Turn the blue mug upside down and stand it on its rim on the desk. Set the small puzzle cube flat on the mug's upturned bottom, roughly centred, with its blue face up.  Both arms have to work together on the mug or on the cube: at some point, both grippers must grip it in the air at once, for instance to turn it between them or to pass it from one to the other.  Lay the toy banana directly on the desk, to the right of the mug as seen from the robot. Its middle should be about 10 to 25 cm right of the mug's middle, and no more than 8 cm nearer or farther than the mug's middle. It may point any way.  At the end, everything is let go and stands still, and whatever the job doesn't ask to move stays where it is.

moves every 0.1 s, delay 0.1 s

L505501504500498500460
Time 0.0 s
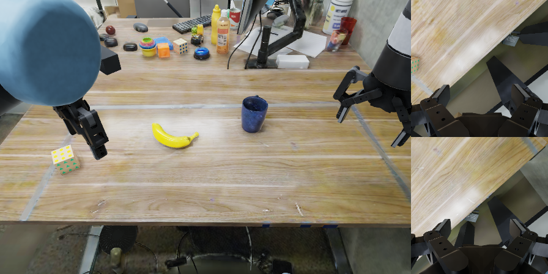C547 R573581330501600498573498431085 L446585328499600495573498432085

L510503509500496500460
L522506520500492500460
L530509527501489500474
L543512539501484500489
L549514544501481500500
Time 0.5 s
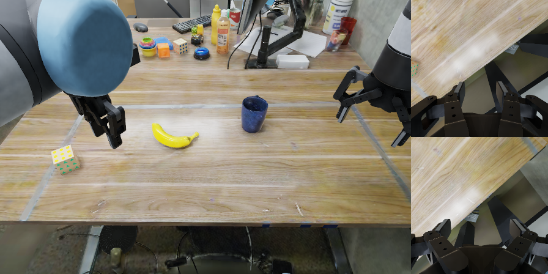C547 R573581330501600498573498431085 L456588337500600496582498443044

L555515549500479500500
L555516549500479501500
L556516550501479501500
L555516549501479500500
L555516549501479500500
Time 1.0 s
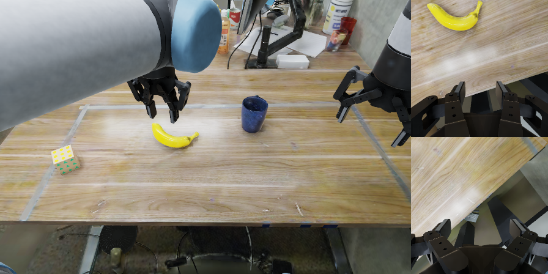C547 R573581330501600498573498431085 L481594361500600498596499474044

L555516549500479500500
L555516549500480500500
L555517549500479500500
L555518548501479500500
L555519548501479500500
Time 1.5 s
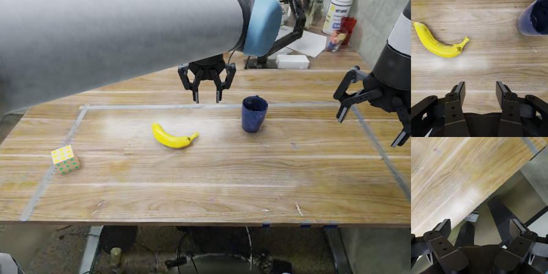C547 R573581330501600498573498431085 L506601384501600499600499507044

L553524546500480499500
L551529545500480499500
L543531538500482500500
L536530531500484500500
L523524520500489500500
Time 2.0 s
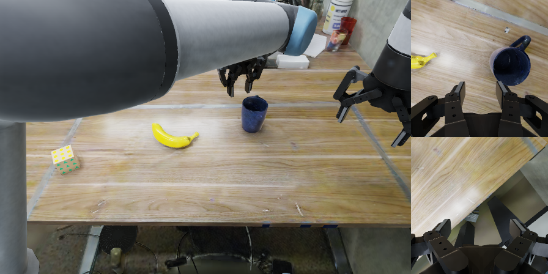C547 R573581330501600498573498431085 L527612403502600501593497537044

L516518513500493500500
L507510505
L504506501
L501503499
L501503498
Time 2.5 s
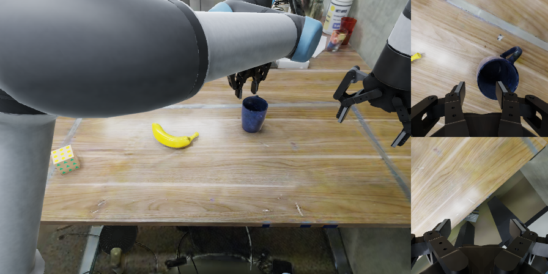C547 R573581330501600498573498431085 L531616407503600502591497542044

L500503499
L500504498
L500503499
L500503499
L500503499
L499503498
L499503498
L500503498
L500503499
L500503499
L499503499
L499503499
L499503499
L500503499
L500503499
L499502499
L499502499
L500502499
L500502499
L499502499
L499502499
L499507498499500500492
L500512498499500500492
L500521498499500500493
L499527499
L499530498
L499528498
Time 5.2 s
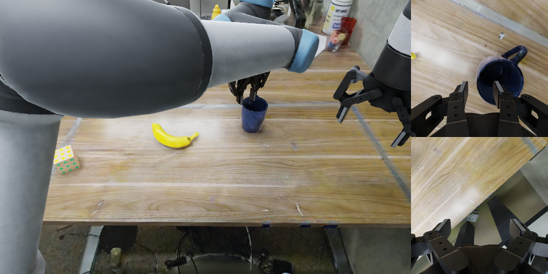C547 R573581330501600498573498431085 L532624407503600501591497542036

L500525499
L500524499
L500518499
L499514498
L499508498
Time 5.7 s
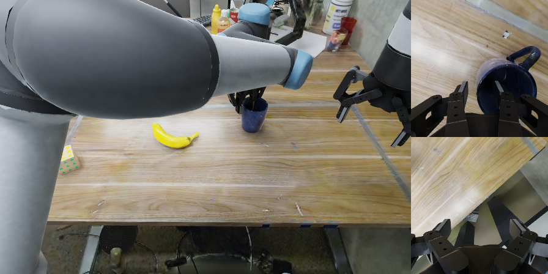C547 R573581330501600498573498431085 L532631407503600501591497542036

L499506498
L500504499
L500504499
L500503499
L500502499
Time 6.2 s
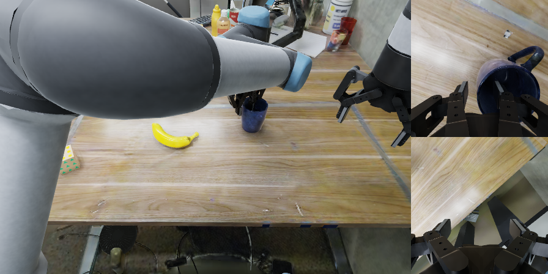C547 R573581330501600498573498431085 L532633407503600501591497542036

L500502499
hold
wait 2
L499500499500500501464
L499500499500500501464
L499500499500500500464
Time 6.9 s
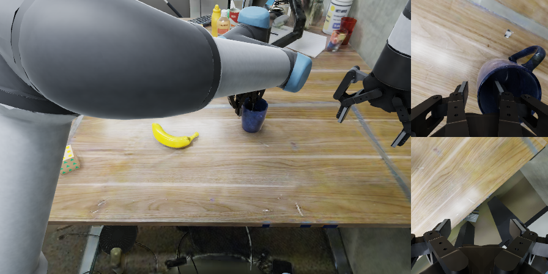C547 R573581330501600498573498431085 L531633406502600501591498542021

L500500499500500500479
R500500506499501502500 L500499499500500500493
R501501512498503504500 L499498500500500500494
R501502527495506510500 L499493500500500500494
R502502537493508514500 L499489500
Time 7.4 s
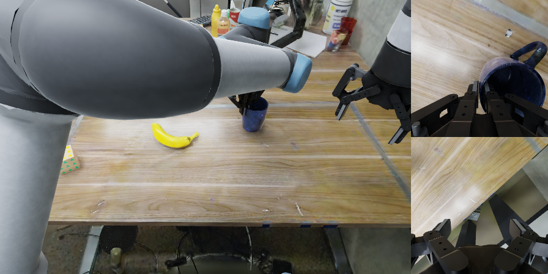C547 R573582334496600496571500429085 L531633406502600500591498542006

R503502553490511519500 L498477499501500499494
R504502561488513521500 L498467499502500497494
R501503567485514523500 L493458495505500491494
R497503566484514523500 L488457492508500485494
R489503565483513523500 L480460486512500476494
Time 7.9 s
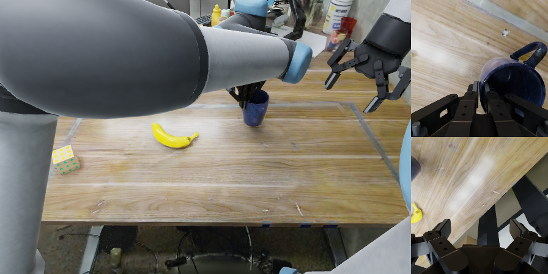C547 R573583361461590480555505416085 L529622404511599504590488542006

R483502564482513522500 L477464483514500471494
R474502562481512521500 L472468479516500467494
R470502562480511521500 L471469478517500466494
R465502556479509521500 L470470477517499465494
R464503552479508521500 L470469477517500465494
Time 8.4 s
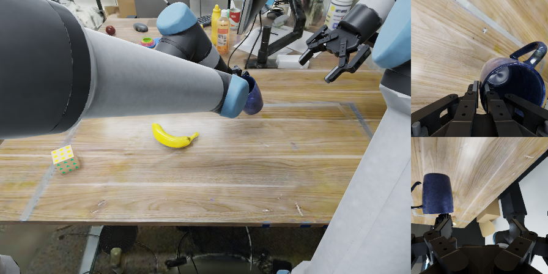C547 R561584389429562466538493408085 L518610394557578526571438533006

R457502535478507520500 L470469477517500465494
R453501522477507520500 L469470476517500465494
R446500499476505519500 L469473476516499465494
R442500487477504519500 L469474476516499466494
R446499480480502516500 L472478479514500470494
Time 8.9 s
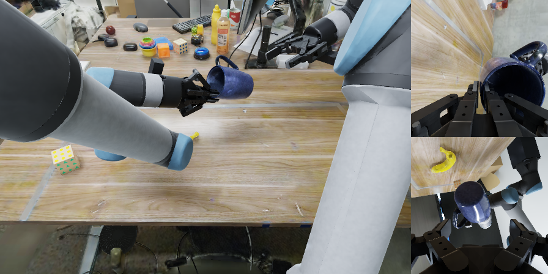C547 R539583396412522458534470411085 L504598382587527541525404512006

R453499481483502515500 L476481482512500474494
R468500487488501510500 L483487488508500482494
R478501491491501507500 L488490492506499488494
R490502497496500503500 L494494497503500495494
R495502498 L497496500
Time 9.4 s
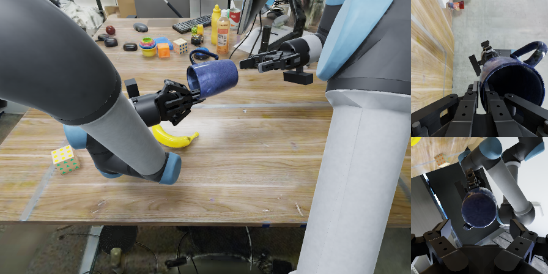C547 R525583390409500458538459417085 L497593376591498542497400500006

R499502500 L499498501
R499502500 L499498501
L498498501
L498498501
L499498501
L499498501
L499498501
L499498501
L499498501
L499498501
L499498501
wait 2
R496500499
R492500497
R484500493
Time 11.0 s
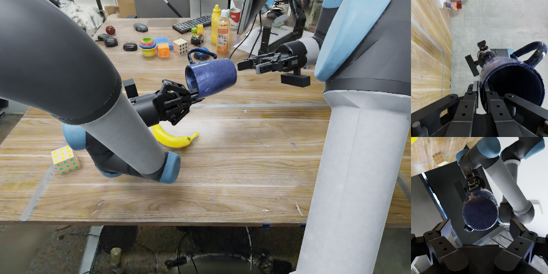C547 R523584389409499458539459417085 L497593377591497542497400499006

R478499490
R472498488
R470497487
R474497488
R479497489
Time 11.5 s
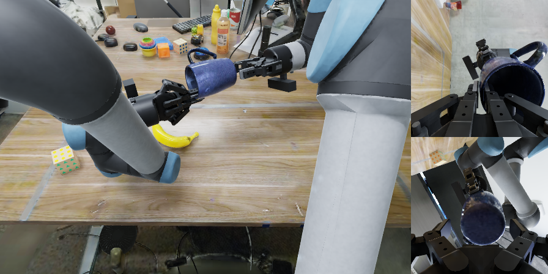C547 R512584384409499458539459417085 L497593377591497542497400499006

R486497492
R490497494
R496497497
R499497498
R500496499500500500460
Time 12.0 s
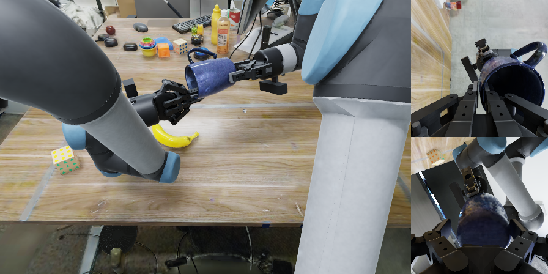C547 R508584382409499458539459417085 L497593377591497542497400499006

R501496499500500500460
R501498500500500500460
R503496499501500499460 L503499498
R502496500501500499460 L503500499
R503497500500500500460 L503500498
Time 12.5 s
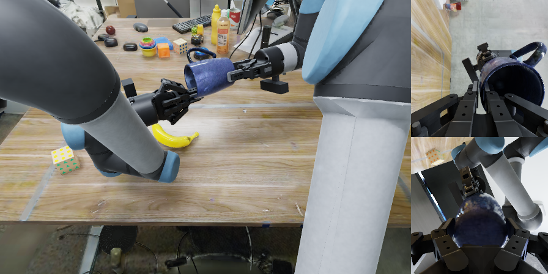C547 R509583382409500457539459417073 L497592377591497542497400499006

L501502499
L501502499
L501502499
L501502499
L501502499
L501502499
L501502499
L501503499
L501503499499500500528
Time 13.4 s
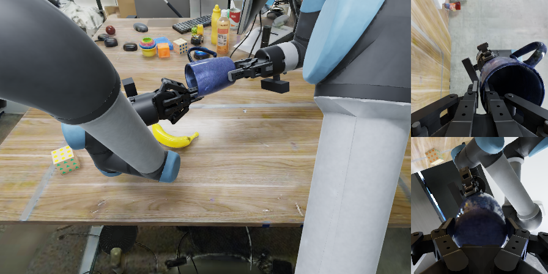C547 R509583382409500457539459417072 L497592377591497542497400499006

L501502499499500500528
L501503499499500500528
L501502499500500501518
L496503497500500501505
L492503494
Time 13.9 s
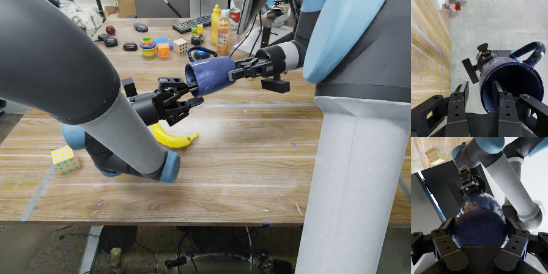C547 R509583382409500458539459417072 L496592377590497543498400498034

R502499500 L481503490
R503499501 L473503487
R507501503501500498490 L463504487501502505500
R510504505501500496490 L460506487503502509500
R513509506502500490490 L461508493507504515500
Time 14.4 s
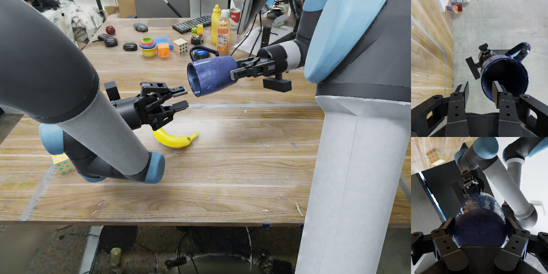C547 R511583383409502458538459417072 L483593372591501541503400496034

R513511506502500486490 L465510497508505517500
R511515506503501479490 L468511502510508520500
R510518505504502476490 L469511503510509521500
R509521504505502474490 L469512504511510522500
R510521504505502474490 L470511503511511521500
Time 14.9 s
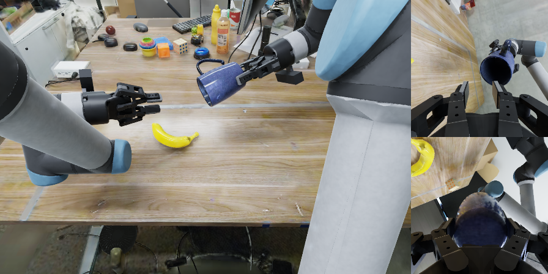C547 R517591386414532461522454414072 L468597373591525533533408479034

R509521504505503474490 L470512503511513520500
R508520504505504474490 L470511504511514519500
R508520504505504474490 L469511505510515518500
R508520505506504474490 L469511505510516518500
R508521505506504474490 L469511505509518517500
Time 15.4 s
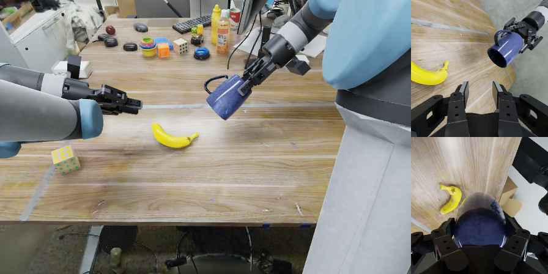C547 R522602389433568469497457410072 L453602375586548519551426455034

R508520505507505474490 L469511505509519516500
R508520504507505475490 L468512505509520514500
R508520504508506475490 L467514505509522514500
R508520505508506475490 L464515505510525512500
R508520505509506475490 L462516506511528511500
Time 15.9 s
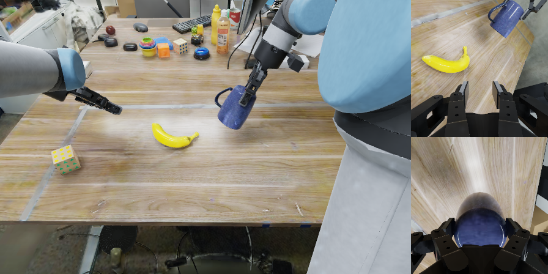C547 R527612392464592483474473407072 L438606377575566501546448428034

R508519505509506476490 L458517507513532508540
R507520504509506478490 L456518507514535506540
R505521504508505482490 L454519507513537503540
R504523503507504485490 L455520507512538501538
R502523501504502491490 L455519508510538499526
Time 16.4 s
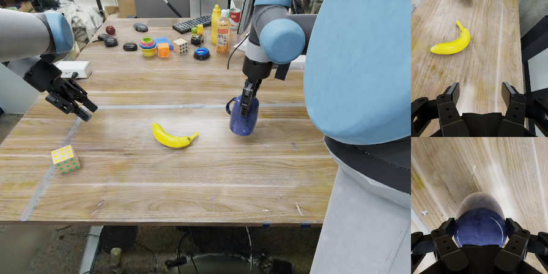C547 R531622395495600498460496408072 L418612381562575478502470405071

R500523500502501495490 L455519507510539497513
R498520499 L455520506508538495500
R498517499 L456522505507539493500
R498512498 L460526503505538491500
R498510499 L463530500504538489500
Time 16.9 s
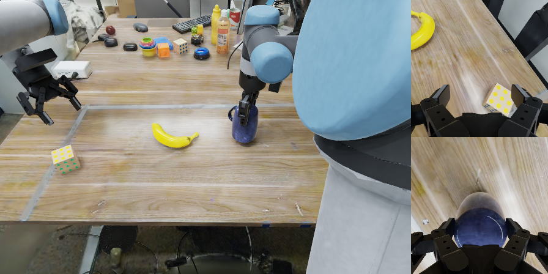C547 R532630395500600500459500409072 L397620384547576455443487419085

R498508499 L472531496502532489500
R498507499 L478530494501528489500
R498505498 L487524494499519492500
R498504499 L491519496499513494500
R498503499 L497511498499505497500
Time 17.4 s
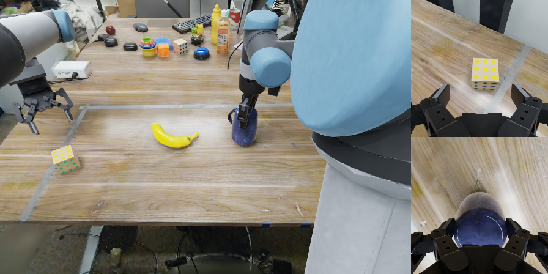C547 R532631395500600500459500409072 L388629382536572440415499447085

R498503499 L500508499
R498502499 L501505499
R498502499 L501505499
R498502499 L501505499
R498502499 L501504499
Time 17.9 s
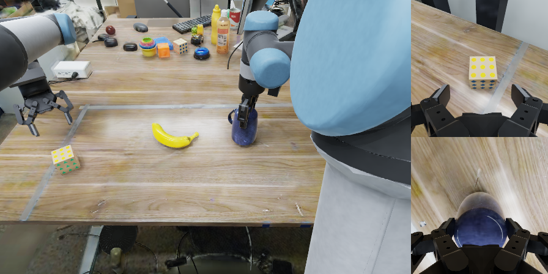C547 R532632395500600500459500409072 L387631382536571440414501449085

R498501499 L501503499
L501502499
hold
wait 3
R500502500 L501504497
R500504500 L503508493
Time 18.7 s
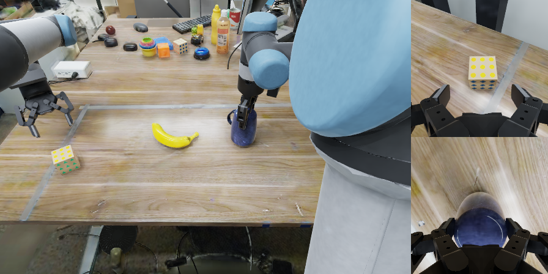C547 R531632395500600500459500409072 L388632381536571439414500449085

R500504500500500500514 L506515485
R500501500500500500513 L508518481
R500500500500500500513 L510519479
R500500500500500500507 L510518481
R500495500 L510515484
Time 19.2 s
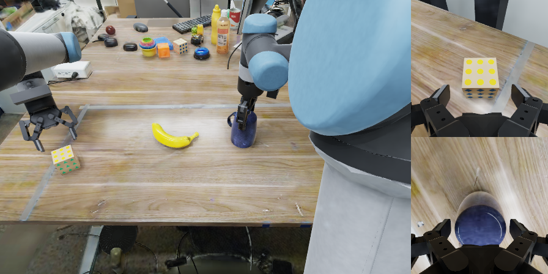C547 R531633395500600500459500409085 L391641373537570439414500449085

R501491500 L509512487
R500481500 L508510489
R500473500 L507509489
R493467500 L505506493
R485466500501501500500 L504502496
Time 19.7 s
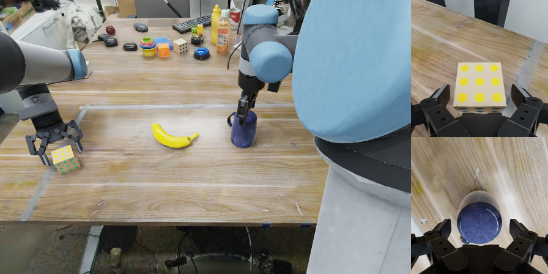C547 R531626394500600499459499409085 L394648367537570439414500449085

R468474499501502500500 L502498499
R457481498501503500500 L502497500
R442492497 L501496502
R436498497500503500500 L501496502
R431503496500503500500 L500495501
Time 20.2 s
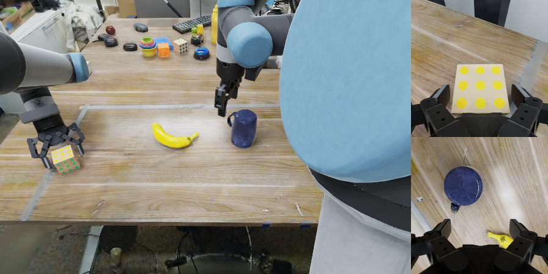C547 R510619393500600500456500410085 L395649366537570439414500449085

R431504496500504500500 L500496501
R431504496500503500500 L500496502
R432505496499504500500 L500496502
R441504497499503500500 L500496501
R449504497 L500496501
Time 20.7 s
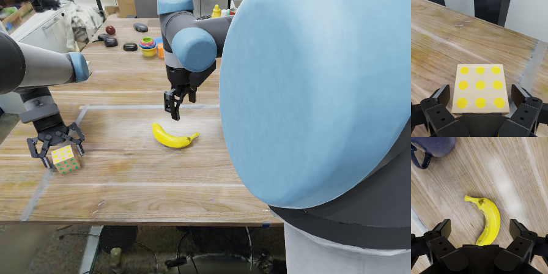C547 R479621391500600500451500413085 L395649366537570439414500449085

R465502498500501500500 L500496501
R476502499 L500496502
R490501500 L500496501
R496501500 L500496501
L500496501
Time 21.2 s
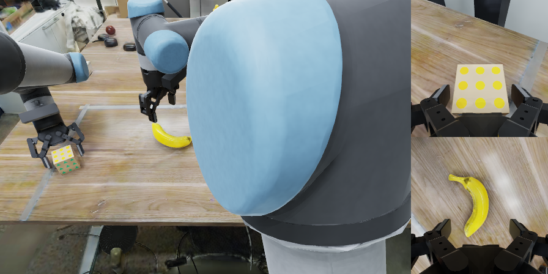C547 R468621391500600500450500413085 L395649366537570439414500449085

L500496502
L500496502
L500497501
L500498501
hold
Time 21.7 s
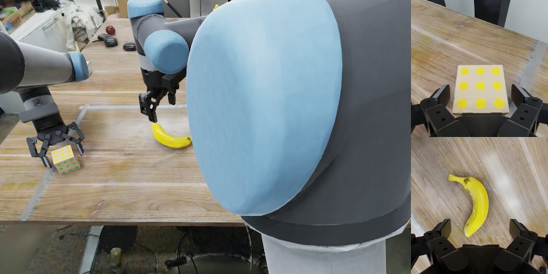C547 R469621391500600500450500413085 L395648366537571439414500449085

hold
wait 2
R500504500500501500477 L500499500500500500460
R500508500500501500477 L500499501500500500460
R501520499500500500479 L500499501500500500460
R501528498500500500494 L499499502500500501460
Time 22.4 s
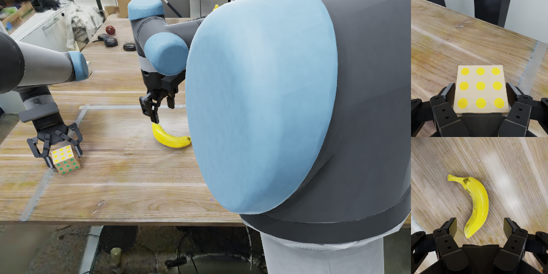C547 R468624391500600500450500414062 L395648367537571439414500449054

R502537497 L499500501500500500460
R502538498 L499500501500500500460
R503536498 L500500500500500500460
R502532498
R502527499
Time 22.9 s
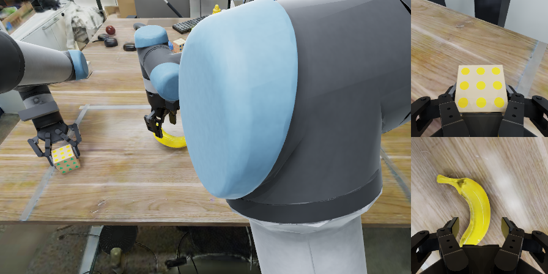C547 R469640390500600500450500414062 L395648367536571439414500449054

R502524500
R502519500
R502518499
R502513500
R502510500
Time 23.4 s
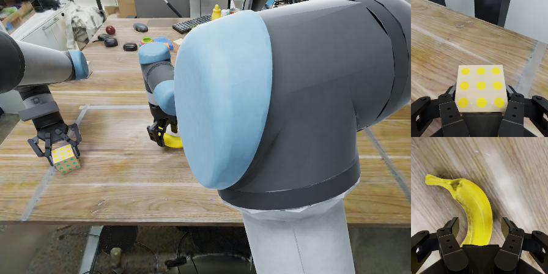C547 R469649390500600500450500414062 L395648367536571439414500449054

R501505500
R501503500
hold
hold
hold
R501501500500500500460 L500497500
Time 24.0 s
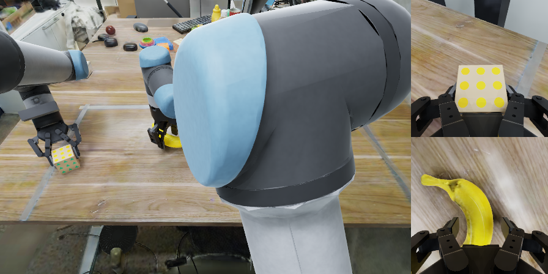C547 R469650390500600500450500414062 L395648367536571439414500449054

R501500500500500500460 L500493500
R501500500500500500460 L501483500
R501500500500500500460 L502475501501501499490
R501499499500500500463 L511469503504502497490
R501499499500500500464 L520468506507503496490
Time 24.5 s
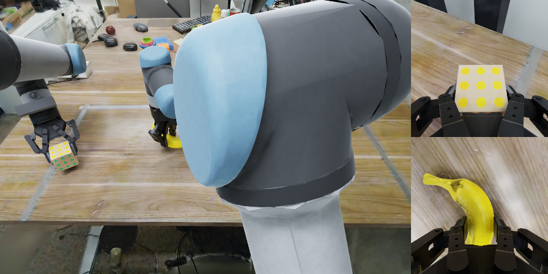C547 R469650390500600500450500414037 L396641367536571440414502450054

R501493499500500500464 L536472509513505493490
R500486500 L545476510516507492490
R501469500 L555481511520510490490
R501455501 L558482512521510490490
R509441501 L560484513522511490490
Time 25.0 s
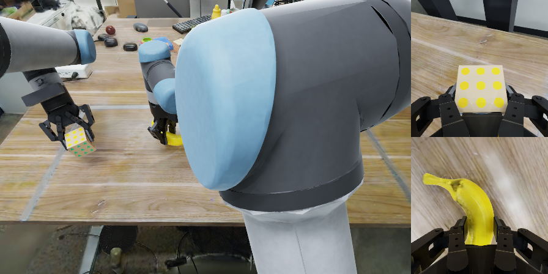C547 R470642389500600499450499414037 L416631371540580454410524463054

R517435501 L560483513522511490490
R535442501 L561484512522512491490
R546452502 L561483512522511492490
R561469502 L561484512522511493490
R568478501 L560483512523512493490
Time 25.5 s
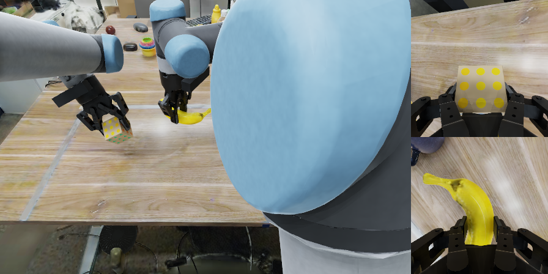C547 R485620389500600499450500414036 L443624377545586476411544491054

R575488501 L560484512523512494490
R576492501 L560483512523512495490
R576495501 L561483512522512496490
R576495500 L561483511523512496490
R576495501 L561484511523512497490
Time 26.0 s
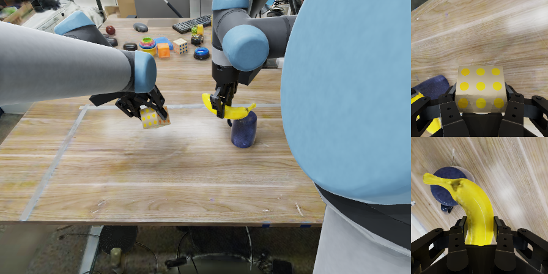C547 R520618390500600499450499414036 L471618383549587499416547525054

R576495501 L560484511523512498490
R576497501 L560484511523512499490
R575497500 L560484511523511499490
R572505500 L560485511523511500490
R568512500 L560486511523511501490
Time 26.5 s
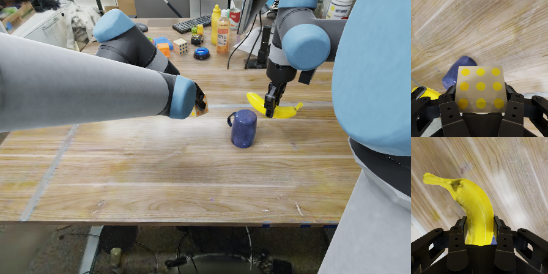C547 R555619390500600499450499414036 L498611389552582522424534556054

R556529500 L560492511524511502490
R545541500 L560497511523510503490
R527552500 L555506510521509503490
R516554500 L551512509518508503490
R506547499 L539515507513506502490
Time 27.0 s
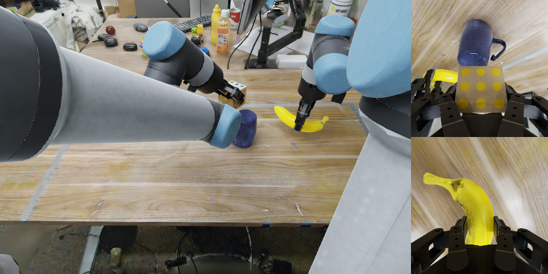C547 R573638391500600500450500414036 L524610394554573542433507574053

R503538499 L531515505509504502490
R501522499 L518512503504502501490
R500513500 L511510502
R500505500 L504505501
R500503500 L503502500
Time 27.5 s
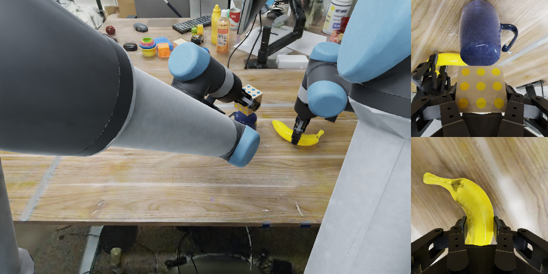C547 R574649391500600500450500414036 L532615396554571545436500577053

L503500500
L502500500
hold
hold
hold
R500500500500500500534 L500504500
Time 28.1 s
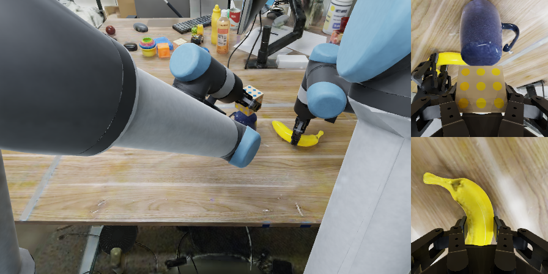C547 R574649390500600500450500414036 L532614396554571545436500577053

R500500500500500500534 L499507499
R500500500500500500534 L498511498
R500499500500500500527 L497514498
R500495500500500500515 L497513499
R500490500 L498511499
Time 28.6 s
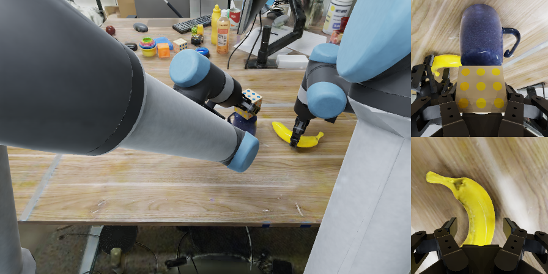C547 R574649390500600500450500414070 L531619395554570546436500577053

R501476501 L499508499
R501466501 L499507500
R501453502 L499504500499500500531
R500447502 L499502500499500500531
R501447502 L499501500500500500531
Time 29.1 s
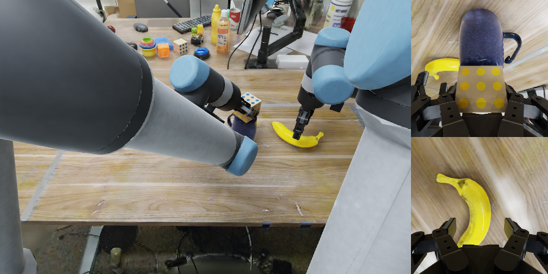C547 R574634390499600499450499414070 L531621395555571545436501577059

R500453501 L499500500500500500526
R500467501 L496497498500500500513
R500476501 L494494496
R500488501 L489486492
R500492501 L485480488
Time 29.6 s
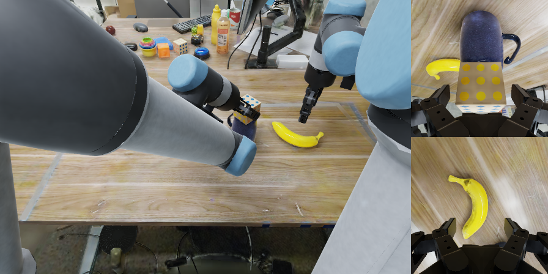C547 R574621390499600499450499414070 L530619394554571545436500577085

R500496502 L478472483
R500496501 L474467480
R500496501 L475469481
R500496501 L479472484
R500496501 L485481489
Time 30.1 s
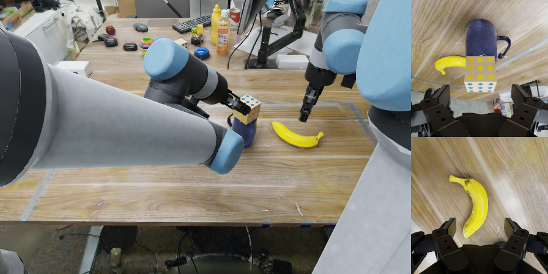C547 R574621390500600499450499414070 L520606386554571545436500577085

R500496501 L489487492
R500497501 L494494496
R500497501 L497497498
R500497501 L498499500
R500498501 L498499500
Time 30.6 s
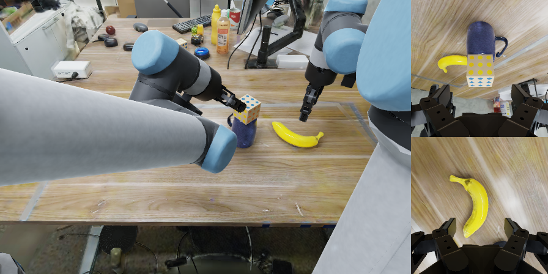C547 R574621390500600500450499414070 L518603384554571545436500577085

R500498501
R500498500
hold
hold
hold
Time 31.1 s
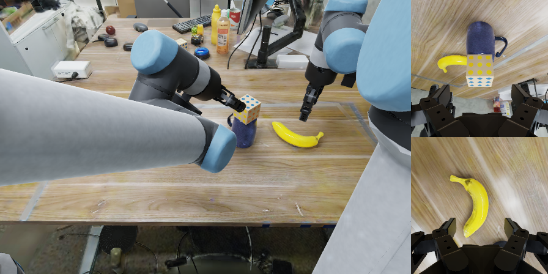C547 R574621390500600500450500414070 L518603384555571545436500577085

hold
hold
hold
hold
hold
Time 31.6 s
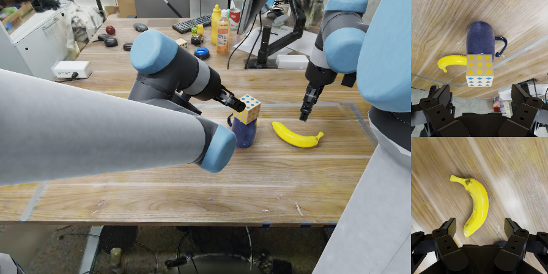C547 R574620390500600500450500414070 L517603384555571545436500577085

done
